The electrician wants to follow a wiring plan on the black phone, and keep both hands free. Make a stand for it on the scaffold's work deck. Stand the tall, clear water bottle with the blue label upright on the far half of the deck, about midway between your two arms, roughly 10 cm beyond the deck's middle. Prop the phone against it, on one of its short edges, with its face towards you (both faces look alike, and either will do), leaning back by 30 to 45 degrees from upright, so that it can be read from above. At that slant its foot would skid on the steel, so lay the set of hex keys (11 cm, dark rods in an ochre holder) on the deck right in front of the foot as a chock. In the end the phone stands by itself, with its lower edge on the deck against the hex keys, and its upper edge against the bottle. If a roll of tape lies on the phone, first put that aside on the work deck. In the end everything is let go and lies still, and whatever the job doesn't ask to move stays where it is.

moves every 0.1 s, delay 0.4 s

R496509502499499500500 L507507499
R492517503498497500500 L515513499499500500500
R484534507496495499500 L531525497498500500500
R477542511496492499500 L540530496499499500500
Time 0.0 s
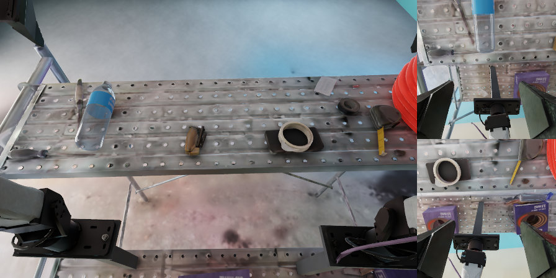C556 R600560340503589545600498497087 L412559347501588548600501497087

R471552515496491498500 L550537494499497501500
R470556518498491498500 L553541497500495501500
R469560521498491498500 L556545499500494501500
R469563524498491498500 L556547502501492500500
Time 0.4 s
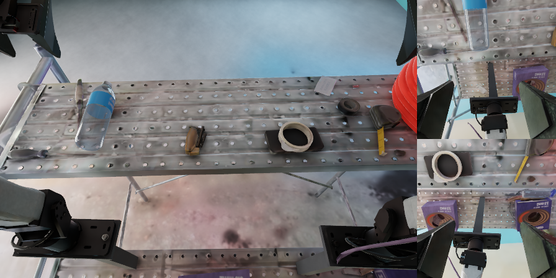C556 R596572340499593536600499504087 L422568345504591541600499492087

R469566528497492498500 L556547503502491500500
R468571528495491498500 L558549505501491500500
R471567525496493498500 L559552505499492500500
R474562522497493498500 L560554505498492500500
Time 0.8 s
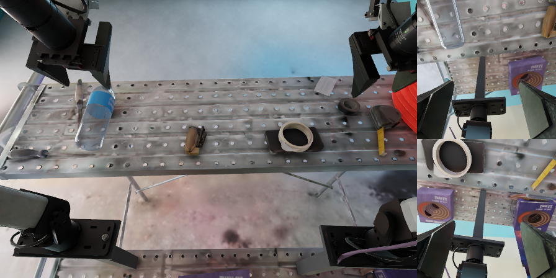C556 R585593342496596527599499517087 L441585341504594535599500488087

R482552517500496499500 L560554503499492499500
R488546514501498499500 L561554503499493499500
R494538509 L556553502499493499500
R496532507 L551552502499494499500
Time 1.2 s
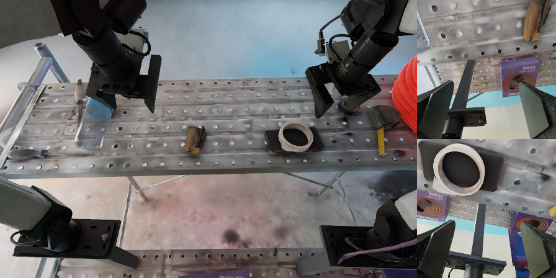C556 R575617348495598517596500528087 L461602340503595530599501489087

R498520505 L536546504500494499500
R498511503 L526542506501495499500
R498504502 L514534507502496499500
R499503499 L506532504502497500500
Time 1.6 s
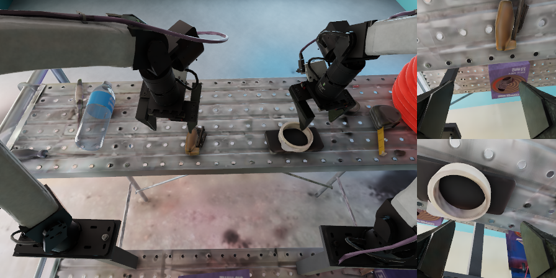C556 R573630350494598516595500531087 L480621338502597525600501490087

R499504497 L501523500
R499504496 L500514500
R500504496 L499507500
R500503496 L497505499
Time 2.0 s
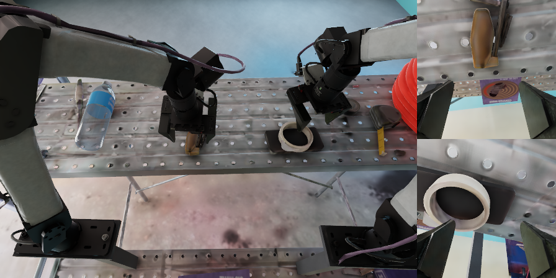C556 R572632352494598519595500531087 L487632339503597525600498493087

R501502497 L496505498499499503500
R500501498 L495505497499499504500
L495505496499499504500
L495504497499499503500
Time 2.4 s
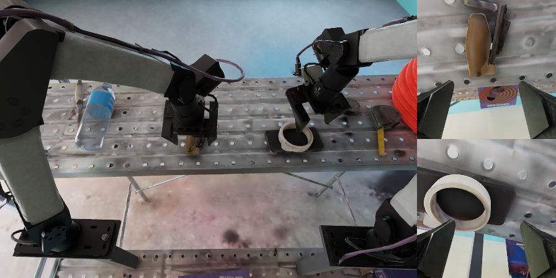C556 R572632351495598518595499530087 L488635340505596527600497493087

L496502498
L497501498
L497501498
L497501498
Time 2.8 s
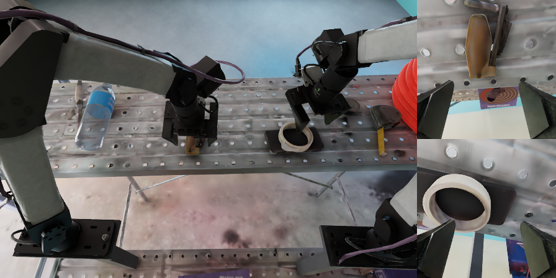C556 R572633351495598518595499530087 L488636340503596527600498494087

L497501498
L497501498
L498501498
L498500499
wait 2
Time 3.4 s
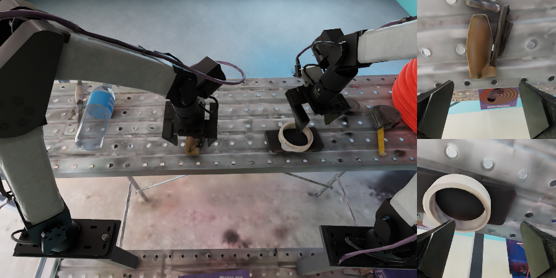C556 R572633351495598518595499530087 L487636340502596527600499495087

hold
hold
R500507500500499500460 L499507502500500500479
R499514499500499500460 L498514504500500501479
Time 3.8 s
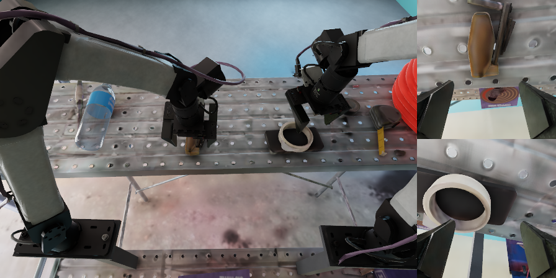C556 R572633351495598518595499530087 L487636339502596526600500495087

R499520498500499500472 L499521504500500501487
R499521501 L501523506
R499516505 L504518508503500498500
R499512507504500500500 L506513510504500497500
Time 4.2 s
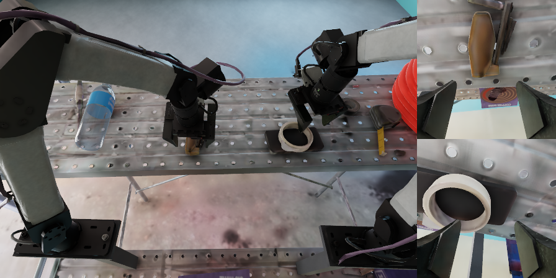C556 R572634350495598517595499530048 L486637338500597525600501495066

R499507507504500500500 L507506512505500496500
R499503507503500500500 L507502511505500496500
R499501506 L506499510504500497500
R500500505 L505498510504500497500
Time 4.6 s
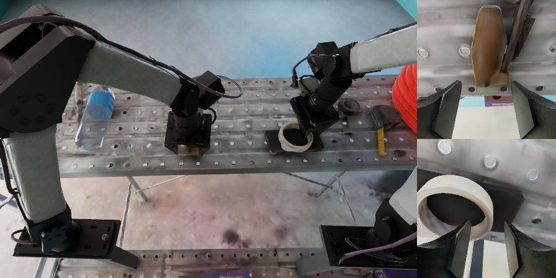C556 R572640349496599515595500530044 L484645337497597522600504495066

R500499505 L505498510504500497500
R500499505 L505498509503500497500
R500499504 L504498508503500498500
R500499503 L502498506
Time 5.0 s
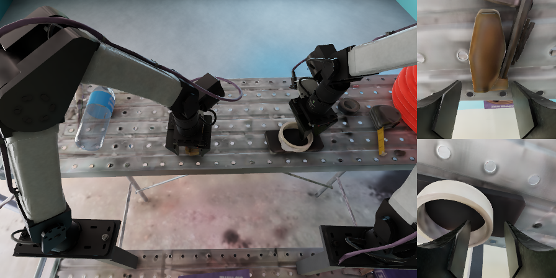C556 R572641349496599516595499530044 L485645337498597523600503495066

R500499502 L501499504
L501499502
hold
hold
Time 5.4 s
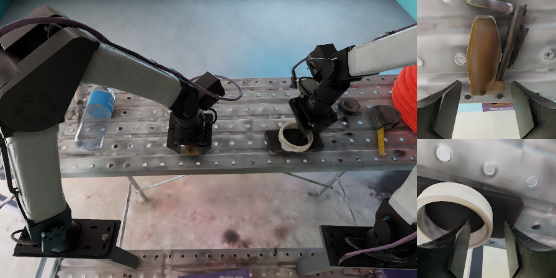C556 R572641350496598517595499530044 L486645339500597526600501495066

hold
R500499501500500500460 L500499500500500500460
R500500501500500500460 L500499500500500500460
R500499501500500500474 L500499500500500500460
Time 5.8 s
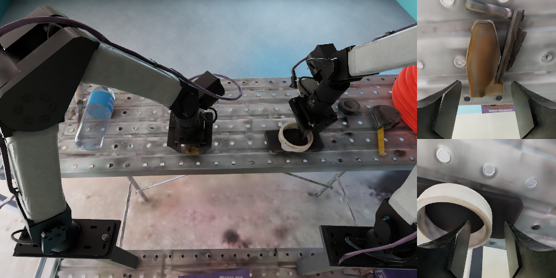C556 R572641350496598517595499530044 L486645340500596526600501495066

R500499500500500500491 L500499500500500500460
R500500500500499501491 L500499500500500500460
R500500500500500501491 L500499500500500500460
R500490500 L500490500
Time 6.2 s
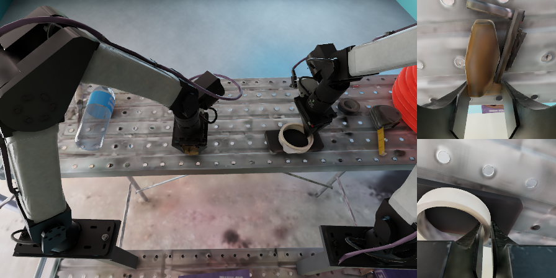C556 R572641350496598518595498530009 L486645340500596526600501495041

R500480500 L500481500500501500490
R500460503 L501462501500503500490
R501441506 L501443501500504500490
R509443529502504501491 L506437508499514499490
R518455547502508501491 L510439513499524498490
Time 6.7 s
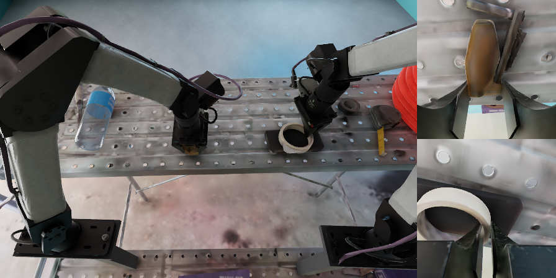C556 R572641350496598517595499530009 L486645340500596526600501495041

R527479560499511501491 L509459513496533499490
R531505560495512500491 L506476508494538500490
R527519546492511500491 L506487506493541501490
R521518537493509500491 L508494507493543500490
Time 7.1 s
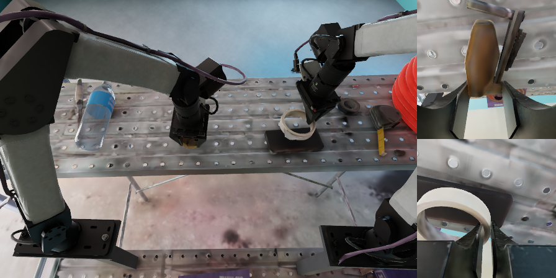C556 R573626362496597523596498528009 L487633343501597526599503485041

R515515524495507501491 L510498509494544499490
R511517515497506501491 L511498510495544498490
R506524502496504500491 L512497511496544496490
R505528499497503500491 L514497512497544495490
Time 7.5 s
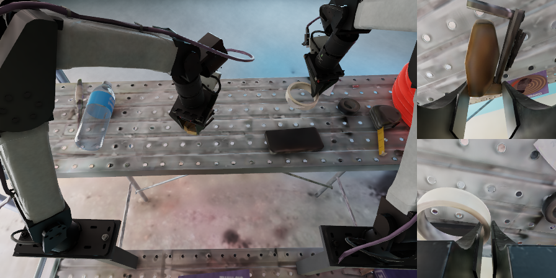C556 R582631383498598521599498516009 L488627347507597522587505451041

R503528500 L514499511498544494490
R503528500 L515500511499543493490
R504521500 L515503509499540493490
R503514500 L516505509499536493490
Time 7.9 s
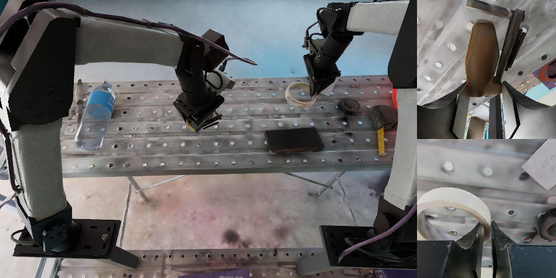C556 R583637386499598518599499513009 L489628351513598515561504421041

R503508501 L515513507499528493490
R503505500 L514519505499521493490
R504505498 L513524503499514493490
R504505498 L513529502499509493490
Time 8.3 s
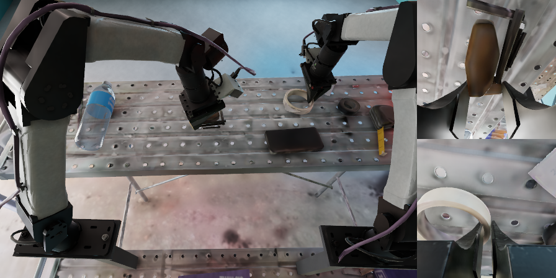C556 R583643386499598518599499513009 L490631355518598508527503404041

R503505497 L511530499498506493490
R503504498 L511529499498505493490
R502503499 L512518500498503493490
R501502499 L513508501499502493490
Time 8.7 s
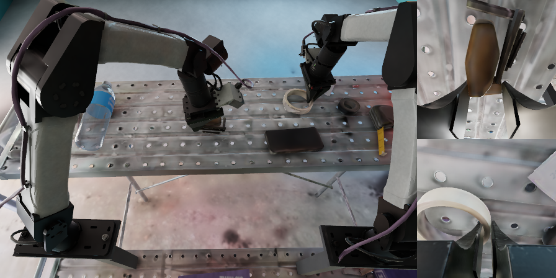C556 R583643387499598519599499513009 L491637356520598505511503401042

L513502500499502493490
L511501498498501494490
L510502497497501495490
L509502496497501495490
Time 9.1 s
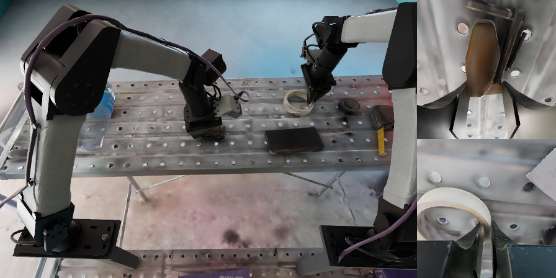C556 R584644386499598518599499511009 L491644356521598504508502400042

L508502497498501495490
L506500498499501496490
L504500499
hold
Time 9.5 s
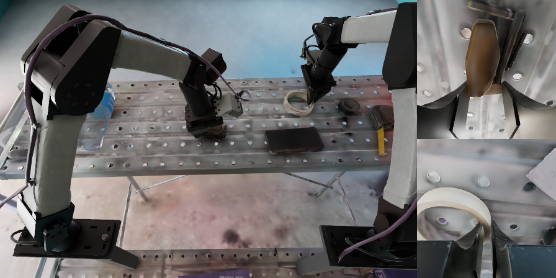C556 R584645386499598518599499511009 L492644356523597503508502400042

hold
hold
hold
R500499500500500500522 L499500500500500501522
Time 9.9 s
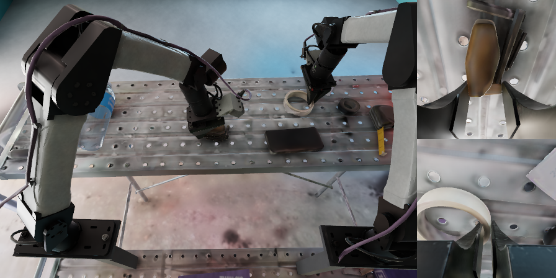C556 R584645386499598518599499511009 L494645356526596502507500400042

R500499500500500500522 L499500500500500501522
R500499500500500500518 L499500500500500501520
hold
hold
hold
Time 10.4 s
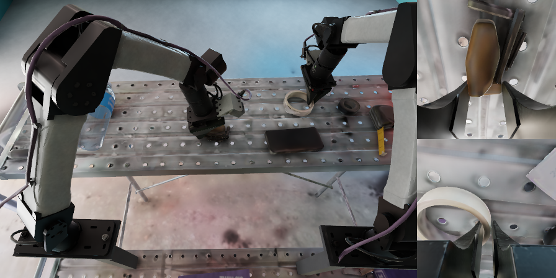C556 R584645386499598518599499511029 L494645356526596502507500400061

hold
R500490500 L499490500
R500481500 L499481500500499501500
R500461501500498500500 L498460501500497501500
R499441501501497500500 L497440501500495501500
R493438492501485501540 L476435505498485503525
R487443479500474501540 L454437509497474504525
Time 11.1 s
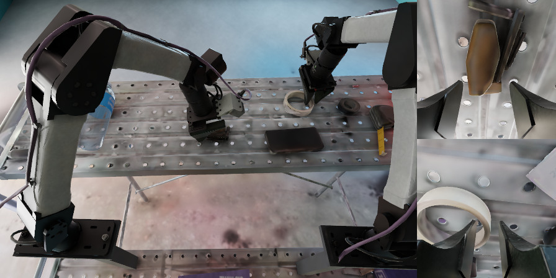C556 R584645386499598518599499511030 L494644356526596502507500400062

R482455467500464501540 L432453510494464507516
R477468461500458502518 L422468509492459509500
R472480459499455503511 L422476507491458510500
R470485463501453503500 L424477505491459510500
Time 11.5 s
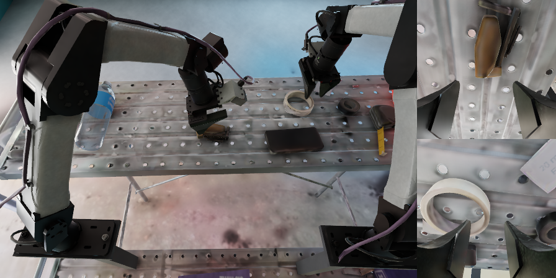C556 R585635386499598517598498518069 L491631358527596503515499401086

R471485468503453504500 L426475505492459510500
R472483471506453506500 L427471507493459509500
R472482475508454507500 L427471508494459509500
R471483476508454508500 L427473506493459509500
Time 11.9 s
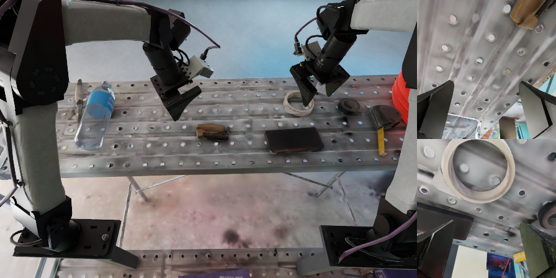C556 R579631372493599510585501552086 L467626364518598503554493416087

R470484475508453508500 L427477504491459510500
R469486475508453509500 L428482502488459510500
R471489474508455509500 L431490500486460509500
R472490476508457510500 L434495496485462508500
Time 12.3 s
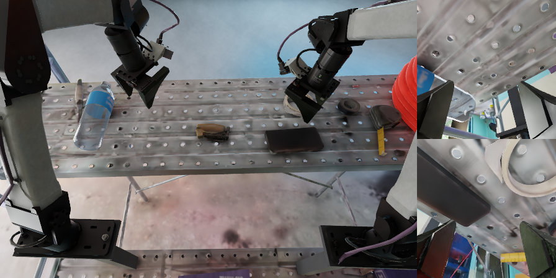C556 R573630359487599504557504582086 L444619370512599504583493445087

R476503483508464509500 L449508491486468507500
R479514490508471509500 L464519488487475506500
R484519498507479508500 L483527486489483505500
R486518504507485507500 L493529489491489504500
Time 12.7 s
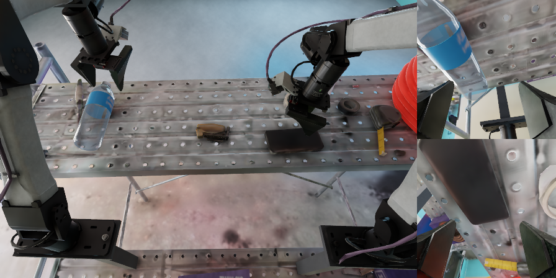C556 R567631349481598499519505598086 L421615377505600503599495483087

R486509508506490506500 L498521490494494504500
R488504505504493505500 L498514494496496504500
R489502502502494504500 L498509495497497504500
R490501499500494504500 L498506496497498504500
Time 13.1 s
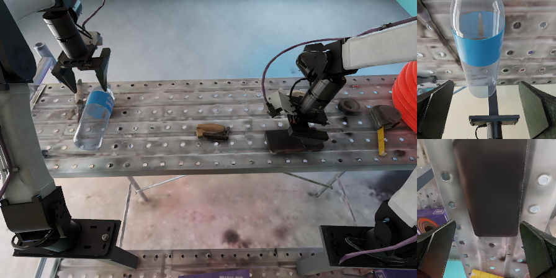C556 R565637345477597497499502600086 L412620375503600496600497504087

R490501497500495504500 L498506495497498503500
R490501496499495504500 L498506494496498503500
R492501496499496503500 L498506494497498503500
R495500498499497502500 L499504495497499502500
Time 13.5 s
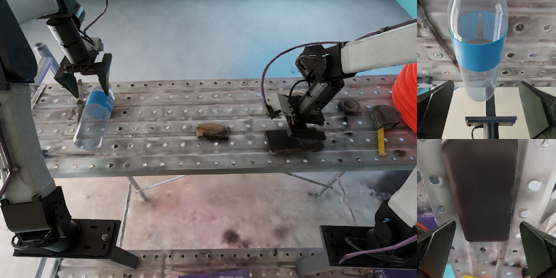C556 R564638347476597501497498600086 L411622375503600495600497506087

R498500498 L500502497
hold
hold
L502498500
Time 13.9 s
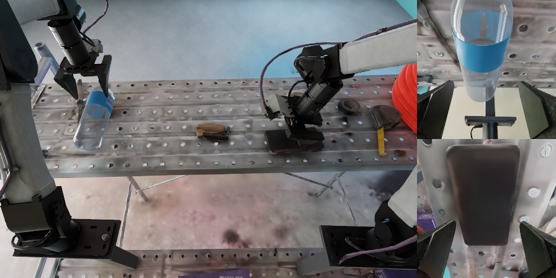C556 R562638346473596500493498600086 L411624374500600493600500508087

L502498500
L501498500
L501498500
L500498500
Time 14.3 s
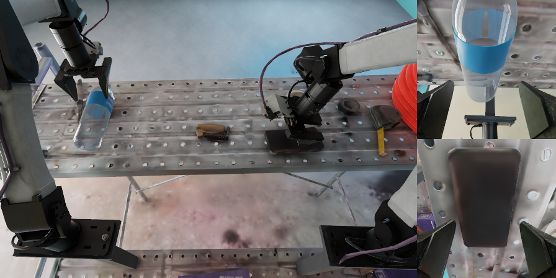C556 R562638346473596499492498600086 L411624374500600492600501508087

L500498500
L500498500
L500498500
R500503498 L498505500500502500500
R500506497 L495513499500504500500
R500508496 L494523498500505499500
R500509496 L494534498500505499500
R499506500 L495540500500504500500
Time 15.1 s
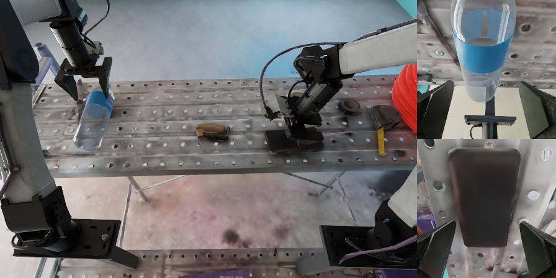C556 R562638346473596499492498600086 L411624374500600492600501508087

R498503504 L496543504502503500500
R498501507 L496539506503502500500
R498501506 L496534506503501500500
R499501505 L496523506504501500500
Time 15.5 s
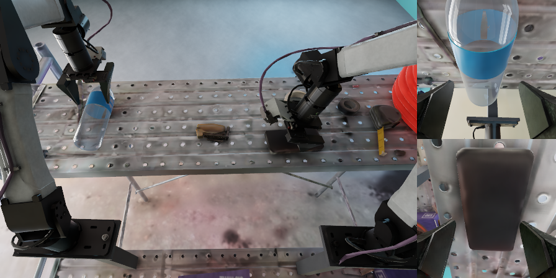C556 R562640343474596496491502600086 L411630372500599490600500504087

R499501503 L496515505503501500500
R500500502 L497510503
L496508503
L497507502
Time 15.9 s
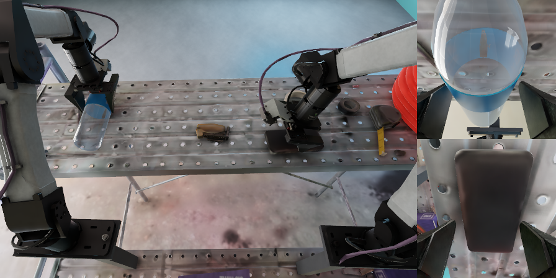C556 R562641344473596498491500600086 L410639373500599490600500504087

L497507501
L497507500
L497505499
L497503500
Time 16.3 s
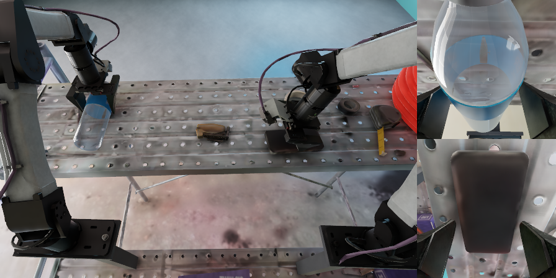C556 R561641345473596499491499600086 L410640373500600491600500504087

L498501500
hold
hold
hold
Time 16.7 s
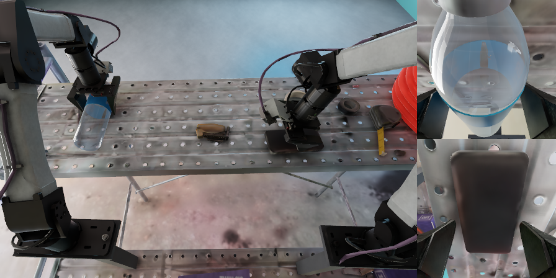C556 R561641345473596499492499600086 L410642374500600492600500502087

hold
L500500499500500500460
L500500499500500500460
L500500499500500500460
L501500499500500500460
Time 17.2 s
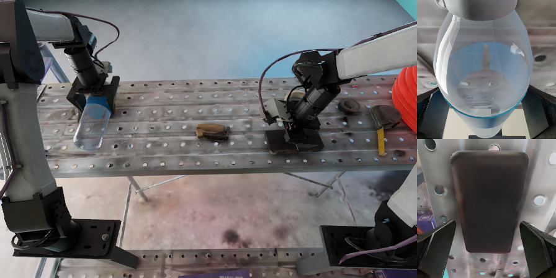C556 R561641345473596499492499600086 L410642374500600492600500503087

L501500499500500500460
R501504500 L501491499
R501509500 L501482499
R501512500 L501467499
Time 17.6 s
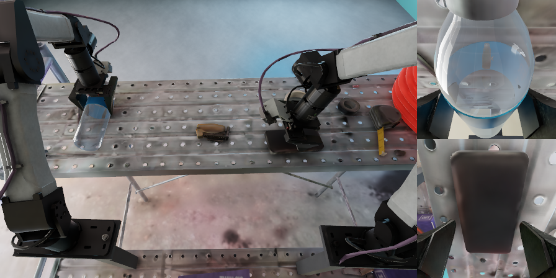C556 R561641345473596499492499600086 L409642374500600492600501503073

R500513502 L501452499
R500511503 L501444499
R500510501 L501435499
R500506501 L501432496
R500503502 L502433492
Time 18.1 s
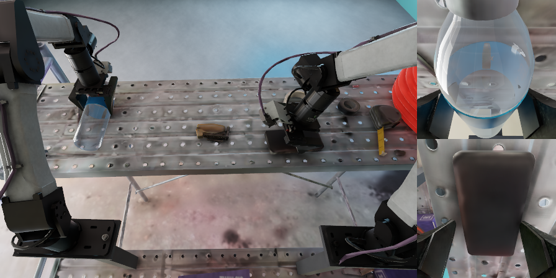C556 R562643345473596499492499600086 L409641374500600492600501503073

R500502502 L502435488
R500502502 L502438488
R500502502 L502443489
R500502502 L502445491
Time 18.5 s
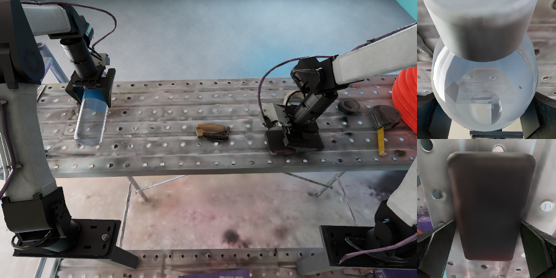C556 R562645344473596498492500600086 L409634376500600493600501503074

R500502502 L501446492
L501444492
L502444490
L502444487
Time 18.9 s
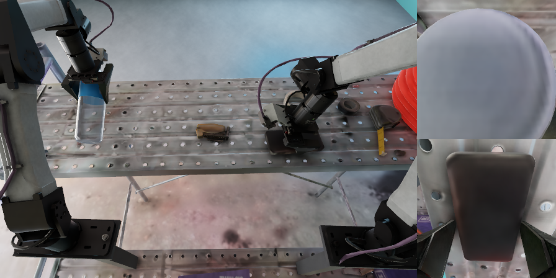C556 R562645344473596498492499600086 L409630375500600491600500503074

L502446486
L502449486
L502452486
L502453486
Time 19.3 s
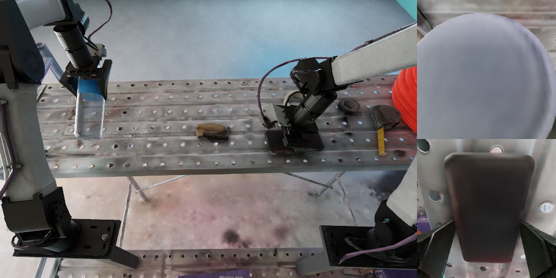C556 R562645345473596499492499600086 L409627377500600493600501503074

L502454487
L502454487
L502456487
L502462486
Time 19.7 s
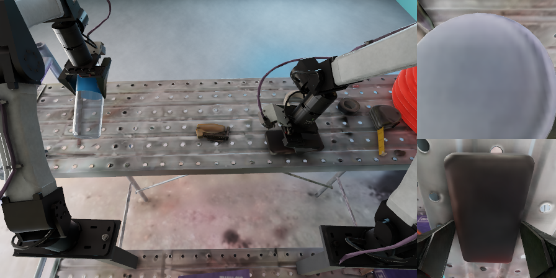C556 R562645345473596499492499600086 L409626377500600492600501503074

L502467485
L502474485
L502484488
L501495491497500499490
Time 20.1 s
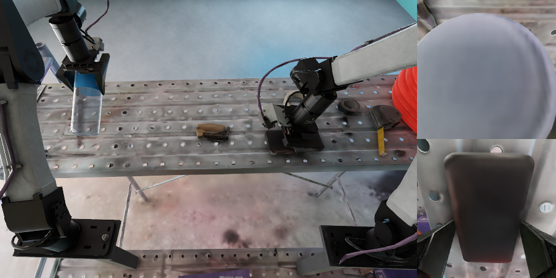C556 R562645345473596499492499600086 L409621377500600494600501503074

L501503496
L501506499
L500506501
L500506501
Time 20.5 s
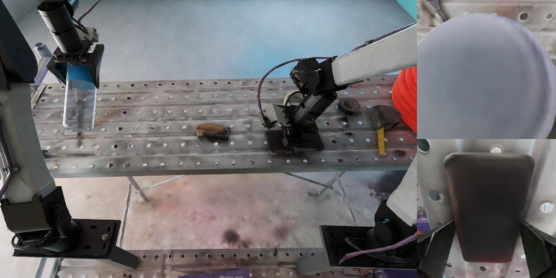C556 R562645345473596499492499600086 L409613374500600493600501503074

L500506501
L500506501
L500506501
L500506501
L500506501
L500506501
R500499500500500500460 L500506501
R500499500500500500460 L500506500
R500499500500500500460 L500505500
R500499500500500500460 L500505500
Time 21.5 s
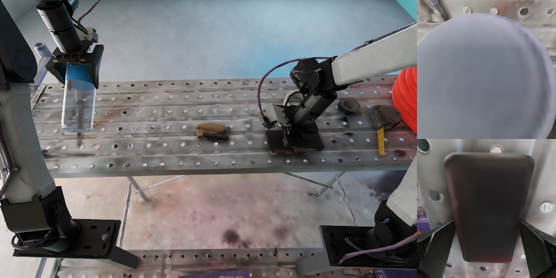C556 R562645345473596499492499600086 L409613374500600493600501503074

R500499500500500500460 L500503500
R500490500 L508498502502501499490
R500481500 L516493504505503499490
R500462500501501500490 L533482509511505497490
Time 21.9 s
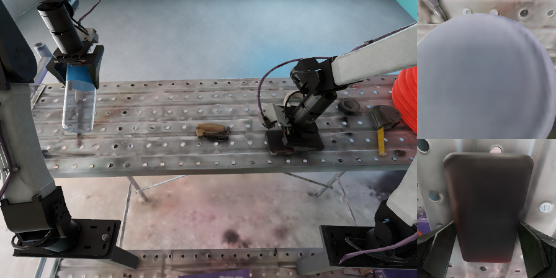C556 R562645345473596499492499600080 L409614374500600493600501503074

R499443501 L548469514517508495490
R498427505508507501490 L565453520525510493490
R498418507513513501490 L575439525531511491490
R499436506517522501490 L579435527535510490490
R498457506519527501490 L579439529536509489490
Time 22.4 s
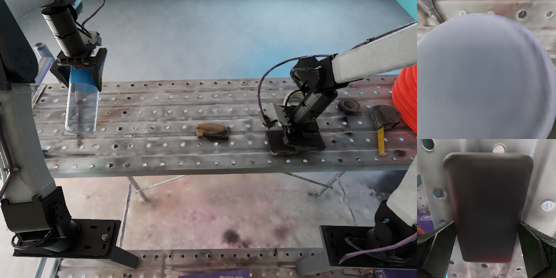C556 R562641344474597497492501600080 L414616374500600493600500499074

R497473509520531503490 L579449532536509488490
R497482513523534505490 L580455538538509486490
R496478521527535509490 L584458544541510485490
R494471528531536512490 L588455550545510483490
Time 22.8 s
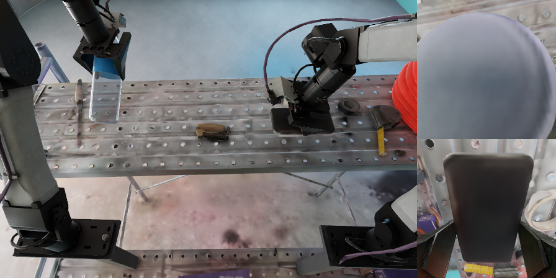C556 R561622348475595515506486599080 L436604377507599515598495483074

R493465532533535516490 L592448556549510481490
R492462534534535518490 L595441561552510479490
R492461533534533522490 L596433566555510477490
R492460533534532524490 L597426569557510475490
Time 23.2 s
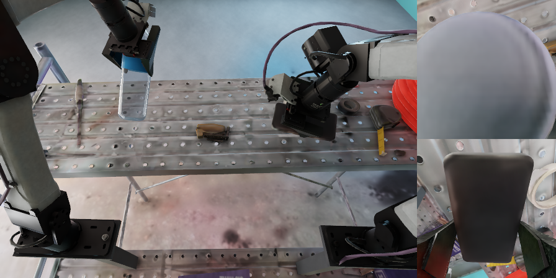C556 R562622347482592535535473590080 L457604378515595528595494469074

R492459532535531527490 L593424569557509474490
R491457533535530529490 L590424569556509473490
R491455533536529532490 L572433564549506475490
R491452533537528533490 L556443560543503477490
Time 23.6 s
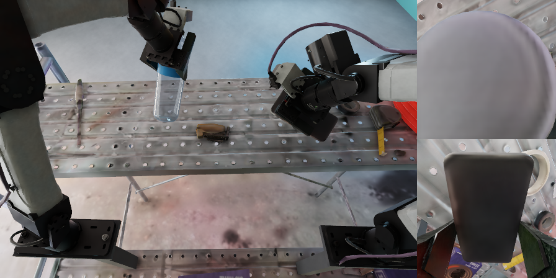C556 R561619351486580559563461567080 L480608381528586543588495453074

R491449532537526535490 L542444555537500480490
R490447531538525536490 L534440551534499481490
R491445530537523535490 L532431549533499481490
R491446528536521534490 L534423550534499480490
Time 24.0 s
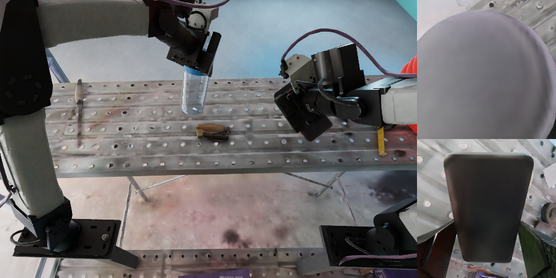C556 R561618355491564576585464540080 L496608386540573555583497444074

R493450524531517529490 L536421551535500479490
R494456520526514524490 L535421550534499479490
R496461516521510518490 L533423549533499479490
R496465513518507514490 L532425546531500480490
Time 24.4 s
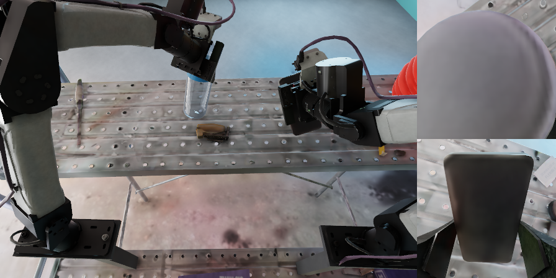C556 R560613360496544590597480514080 L495613386538574555583498445074

R496469510515504511490 L531428543530500481490
R496472507513503509490 L529432539528500482490
R496474506512502508490 L527436536526500483490
R496475506512502508490 L523443532524501484490
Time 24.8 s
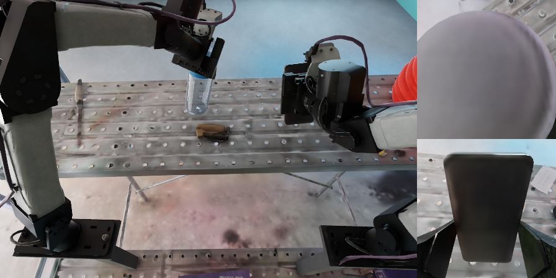C556 R560609363501533594600491502080 L497611389539570559584499445074

R496475506512502507490 L519449529521500486490
R497476507511501506490 L516454526519500487490
R497479506509501505490 L514458523517500488490
R498484505506500504490 L513460521516500489490
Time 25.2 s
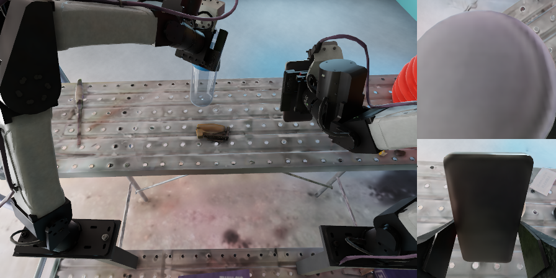C556 R560608363502531595600494500080 L500605392543564564583500445074

R499488503504500502490 L512463519515500490490
R499492501 L510466517513500491490
R500494501 L509469515512500492490
R500496500 L508474513510500493490
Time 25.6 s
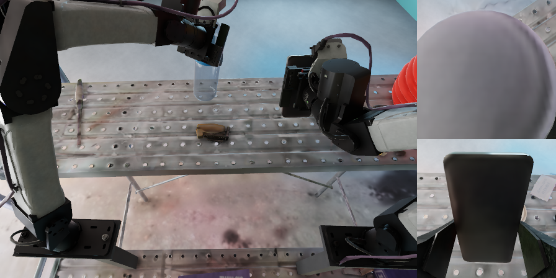C556 R559604365502524597600498499080 L501603394545559567583500445074

L508479511508500494490
L506485509506500496490
L505490506505500497490
L504493505504500497490
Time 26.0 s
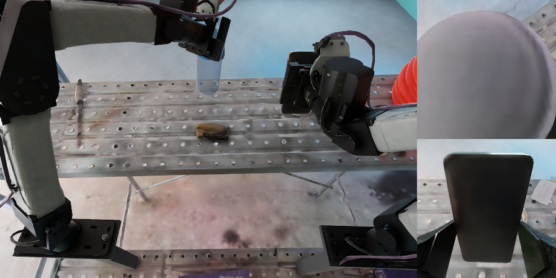C556 R559603365502522598600499499080 L503598396547553570583500445074

L503493505504500497490
L503493506504500497490
L504493505504500497490
L504494505504500497490
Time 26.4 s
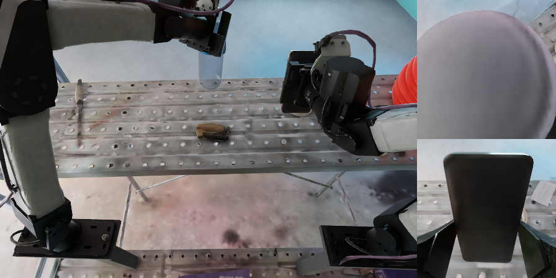C556 R559602365502522598600499499080 L504595398548551572583500445074

L504493505504500497490
L503493505504500497490
L503494505504500497490
L504494505504500497490
L504494505504500497490
L504494504504500498490
L503494505503500498490
L503494505503500498490
L503494505503500498490
L503494504503500498490
L503494505503500498490
L503494505503500498490
L503494505503500498490
L504503505504500498490
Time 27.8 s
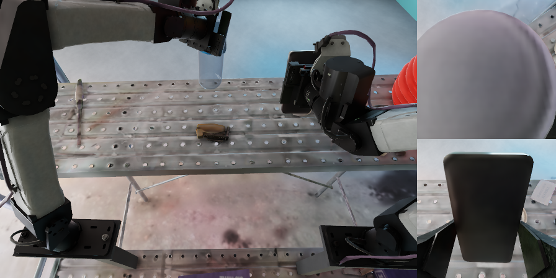C556 R559603365502522598600499499080 L504595398548550572583500445074

L504511506504500498490
L504525507504500498490
L504537508504500498490
L504542508503500498490
L505544509
L506544510
L506545509
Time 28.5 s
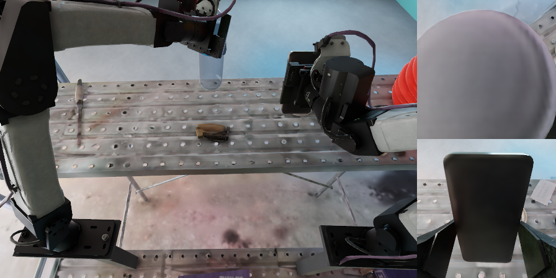C556 R559603365502522597600499499080 L504598398549548573583500445074

L505539507
L504532506
L504526506
L504522506
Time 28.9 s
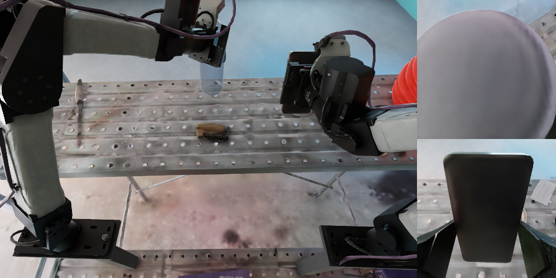C556 R559603365502522597600499499080 L504605398549546574583499445074

L504522506
L504524505
L503523504
L502517503
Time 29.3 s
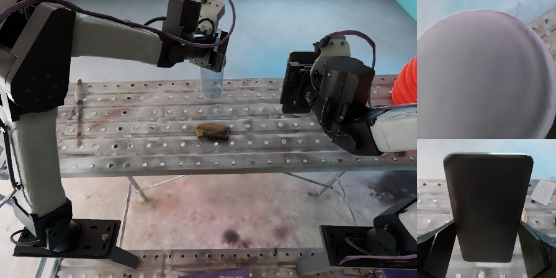C556 R559603365502522597600499499080 L504607398549546574583499445074

L502506503
L502499503
L502499503
L502499503
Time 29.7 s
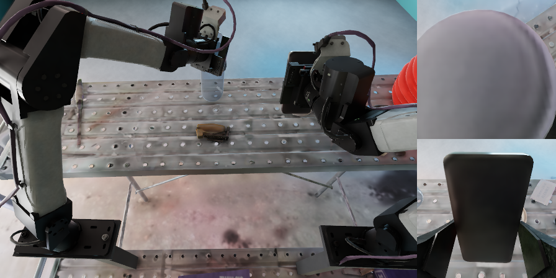C556 R559603365501522597600499499080 L504613399549548573583500445074

L502499503
L501499502
L501499502
L501499502
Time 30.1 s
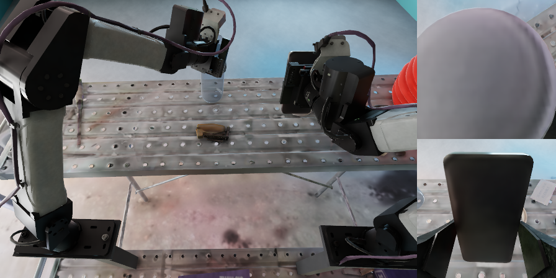C556 R559603365501522597600499499080 L505613399549548573583500445074

L501499501
L501499501
hold
hold
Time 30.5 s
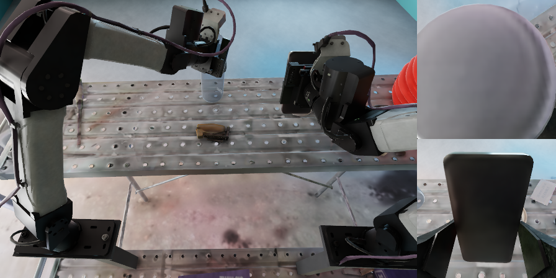C556 R559603365501522597600499499080 L505613399549547574583499445074

hold
hold
hold
L501499501501500500514
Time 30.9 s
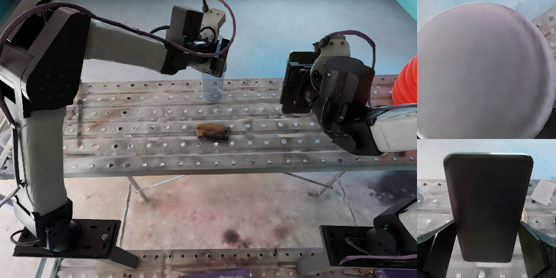C556 R559603365501522597600499499080 L505613399549547574583499445074

L500499501501500500514
L500499501501500500513
L495515493493500505500
L491528487488500508500
L491530486487500508500
L490532485487500508500
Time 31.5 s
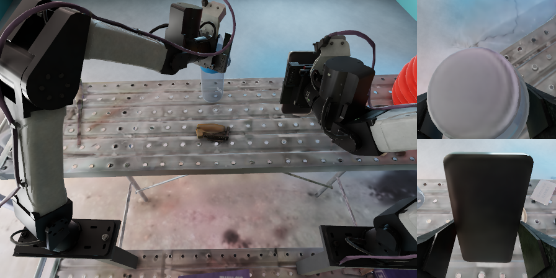C556 R559603365501522597600499499080 L507605403552534578583500445087

L485530477487500508500
L481527471488500508500
L473523459489500507500
L468518452490500507500
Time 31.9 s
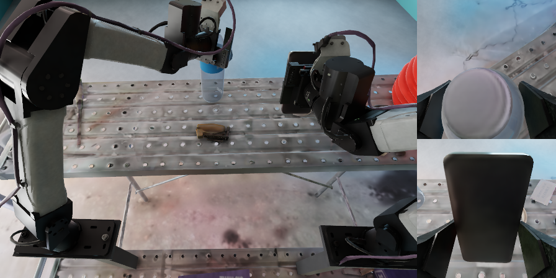C556 R559603365501522597600499499080 L507605404552534578583500445087

R491500501 L465514449491500506500
R483500501501501500490 L466511451493499505500
R467501500 L461509455492497504500
R457506500501503500490 L455509458491495505500
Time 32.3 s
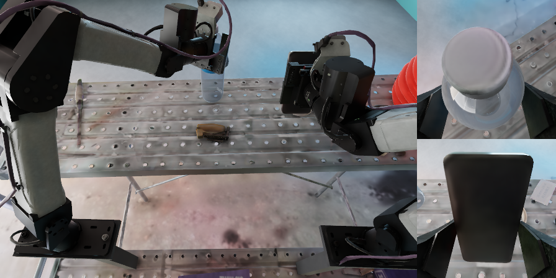C556 R559603365501522597600499499080 L502607395551539577583500445087

R447510500501505500490 L442506459488491506500
R441510500502508501490 L427507459484488507500
R438507501503510502490 L417511457480485509500
R438505501504511503490 L414517453477484509500
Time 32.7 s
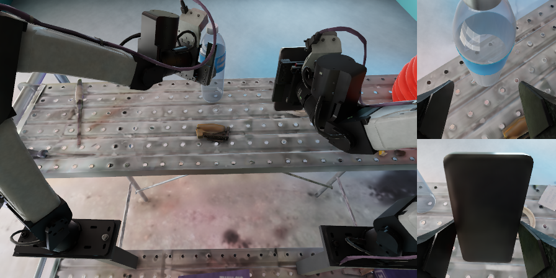C556 R548600365497520598600498503080 L493602383551539577583500445087

R441506501504512503490 L416524448474484510500
R444511500503512501490 L416529444471484510500
R455521501501511499490 L418530442470485509500
R465530502499510497490 L420531440469486509500
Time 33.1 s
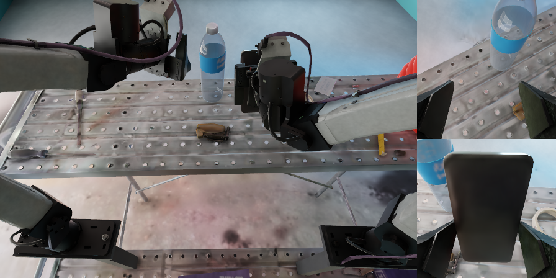C556 R523600365496517598600498505080 L472590376541539582590500455087

R485544506498509495490 L430531441470488507500
R497552510497508495490 L441528444471491506500
R506552510497506495490 L459523452475495504500
R508545510498505497490 L471520459479498502500
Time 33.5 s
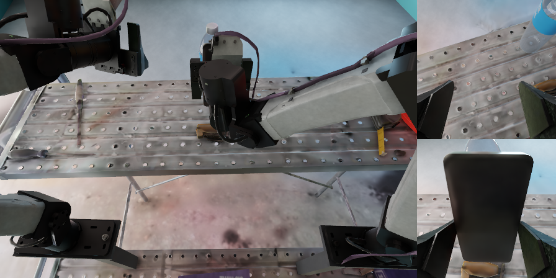C556 R501598367499511599600503500080 L445585367522549584597500474087

R507529508499505500490 L487521467482501501500
R507519506500504501490 L495522472483502500500
R505515504500503500490 L501521477485502499500
R505516502500503500490 L501519480487502499500
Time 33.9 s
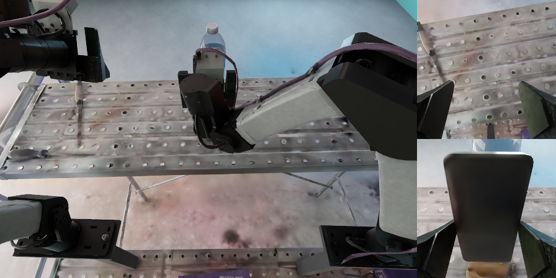C556 R499609369502513599600498498080 L428586358510560580599502486087

R505518501499503499490 L501519481487501499500
R506519501498503498490 L501519482488501499500
R506518501498503498490 L500517483489500499500
R506512501499503499490 L500515486490500499500
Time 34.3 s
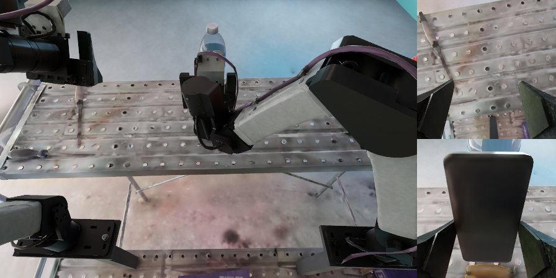C556 R499609370503512599600500497080 L427586356510562577599502485087

R505505500 L500513489492500500500
R503501499 L500510492494500500500
L500506495496500500500
L500503498
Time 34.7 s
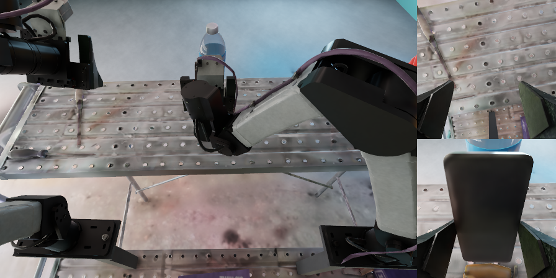C556 R500614370504513599600498496080 L427589353511567574599501484087

hold
hold
L500498501
L500498501
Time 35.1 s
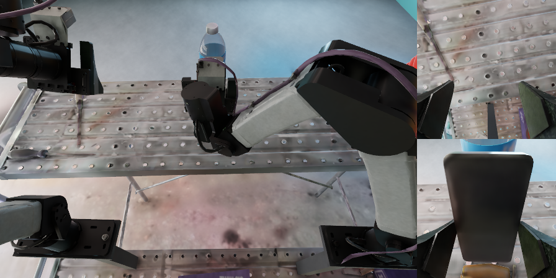C556 R501614370506513599600499494080 L427591351511571570599500484087

L500498501
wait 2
R501507503498500500490
R502514507496500500490
R501521509495500500490
R501526510493499499490
R498523507494498498490
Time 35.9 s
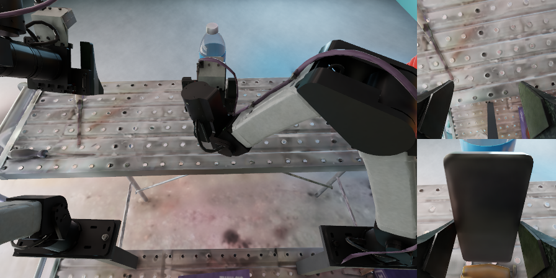C556 R501614370506513599600499494080 L427591351511571570599500484087

R495520504494497499490
R493517503495497499490
R493516503495497499490
R495516503494498499490
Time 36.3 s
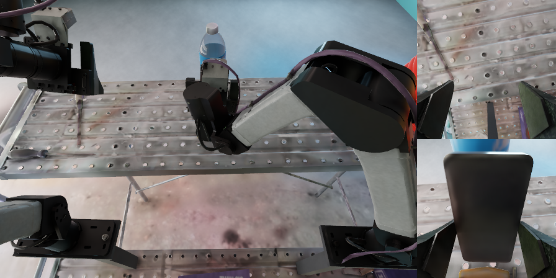C556 R503619373509516598600500491080 L427591351511571570599500484087

R496516502494498498490
R496515502494498498490
R497514501494498498490
R497513501492498498490
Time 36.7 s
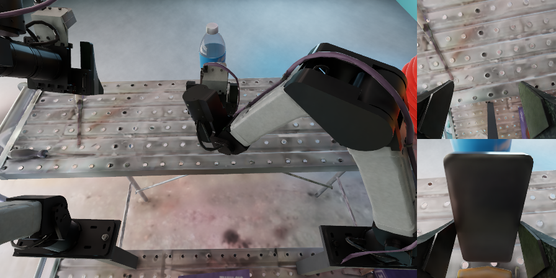C556 R502623373508518598600501492080 L427591351511571570599500484087

R497512501490498498490
R497511501488497498490
R498511500488497498490
R499508499490498498490
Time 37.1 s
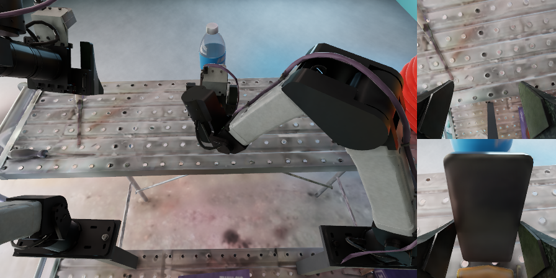C556 R502625373508522597600501492080 L427591351511571570599500484087

R499505498493498498490
R499505497494498498490
R499504496494497498490
R499504496494497498490
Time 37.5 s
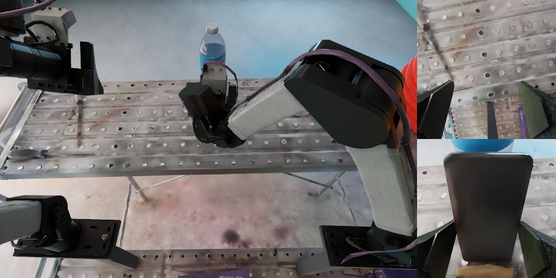C556 R502627374508528596600501492080 L427591351511571570599500484087

R499504496495497498490
R500504496496498498490
R501503496497498498490
R501503497498499498490
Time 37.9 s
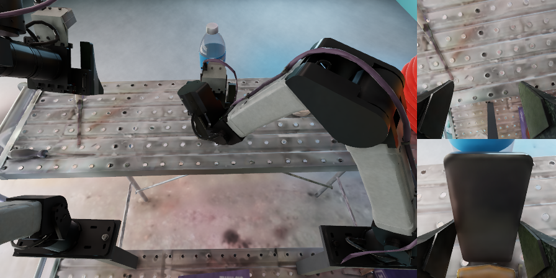C556 R501627375508530595600501492080 L427591351511571570599500484087

R501502498
R502501499
R502501499
R502501500
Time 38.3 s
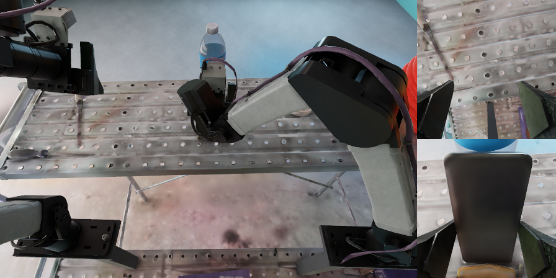C556 R501628374506533594600500494080 L427591351511571570599500484087

R502501500
R503501500
R502501500
R502501500
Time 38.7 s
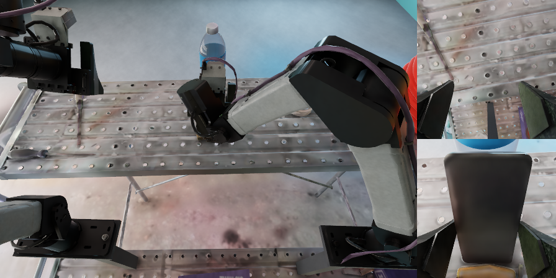C556 R501628374506533594600500494080 L427591351511571570599500484087

R502501500
R502501500
R502501500
R502501500500500499514
R502501500500500499508
R501501499500500499507
R500499500
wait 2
R500490500
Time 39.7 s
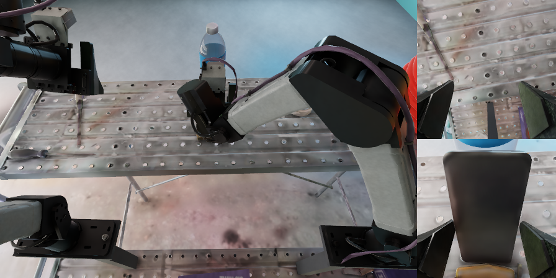C556 R501629374506534594600499494086 L427591351511571570599500484087

R500481500
R500470500
R500458501
R498451493
R496448485
R499447473
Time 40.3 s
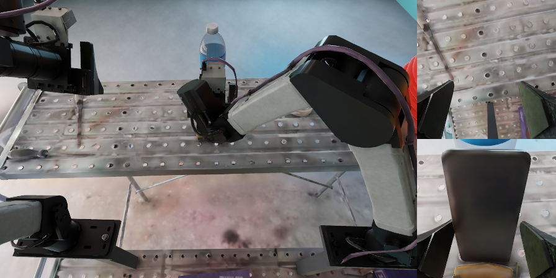C556 R502628373506535594600497494086 L427591351511571570599500484087

R500447462502499502500
R518452457501495503500
R540460456500492502500
R556467461499488501500
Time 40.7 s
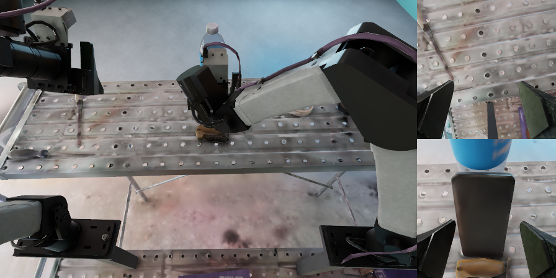C556 R503615370506534594600497495086 L427591351511571570599500484087

R556468464500483501500
R548472471500482501500
R540475475500482501500
R524482481500484501500
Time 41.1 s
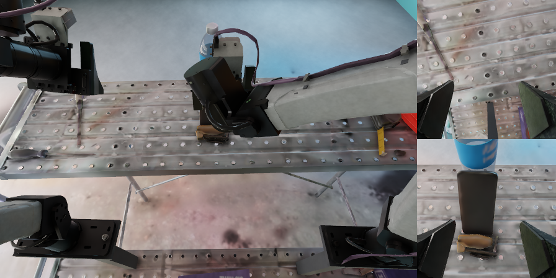C556 R513600355499533594600498502086 L427591351511571570599500484087

R516491484498486499500
R505500489498489497500
R498504493497492497500
R495506496498494498500
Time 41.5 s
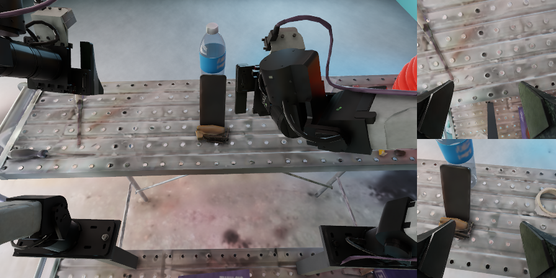C556 R530590347486531594599502514086 L427591351511571570599500484087

R495504497498496499500
R496502498499496500500
R496502499499497501500
R497501499
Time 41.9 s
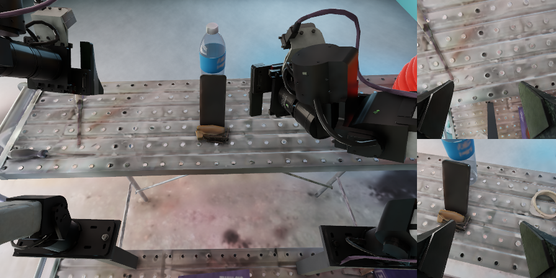C556 R532589344481533593598500520086 L427591351511571570599500484087

R498500500
hold
hold
hold
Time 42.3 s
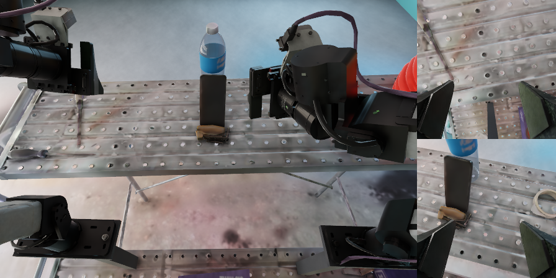C556 R532590344479534592597500523086 L427591351511571570599500484087

hold
R500498501
hold
R499498500
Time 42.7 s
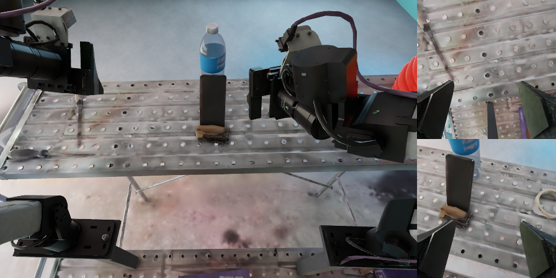C556 R531590344478534591597500524086 L427591351511571570599500484087

R499498500
R499498500
hold
hold
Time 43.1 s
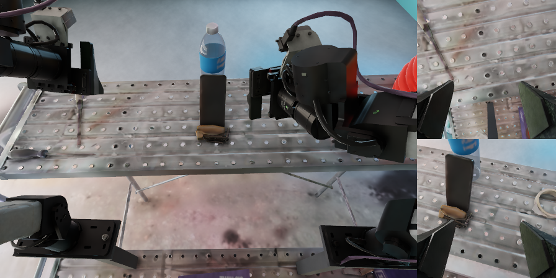C556 R532590344478534591597500523086 L427591351511571570599500484087

hold
hold
hold
hold
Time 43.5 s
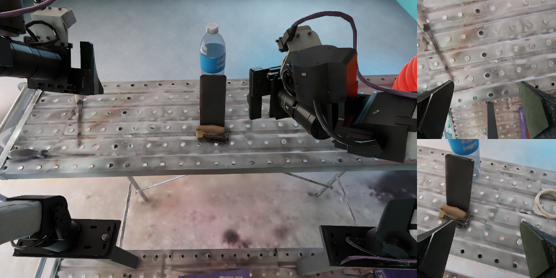C556 R532590344478534591597500523086 L427591351511571570599500484087

hold
hold
hold
hold
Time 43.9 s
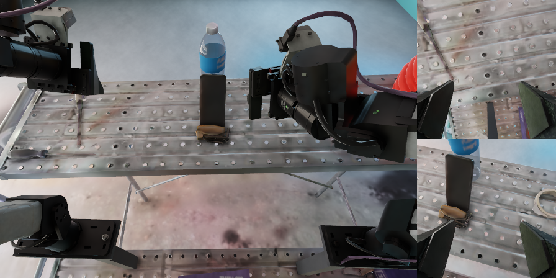C556 R532590344478534591597500523086 L427591351511571570599500484087

done
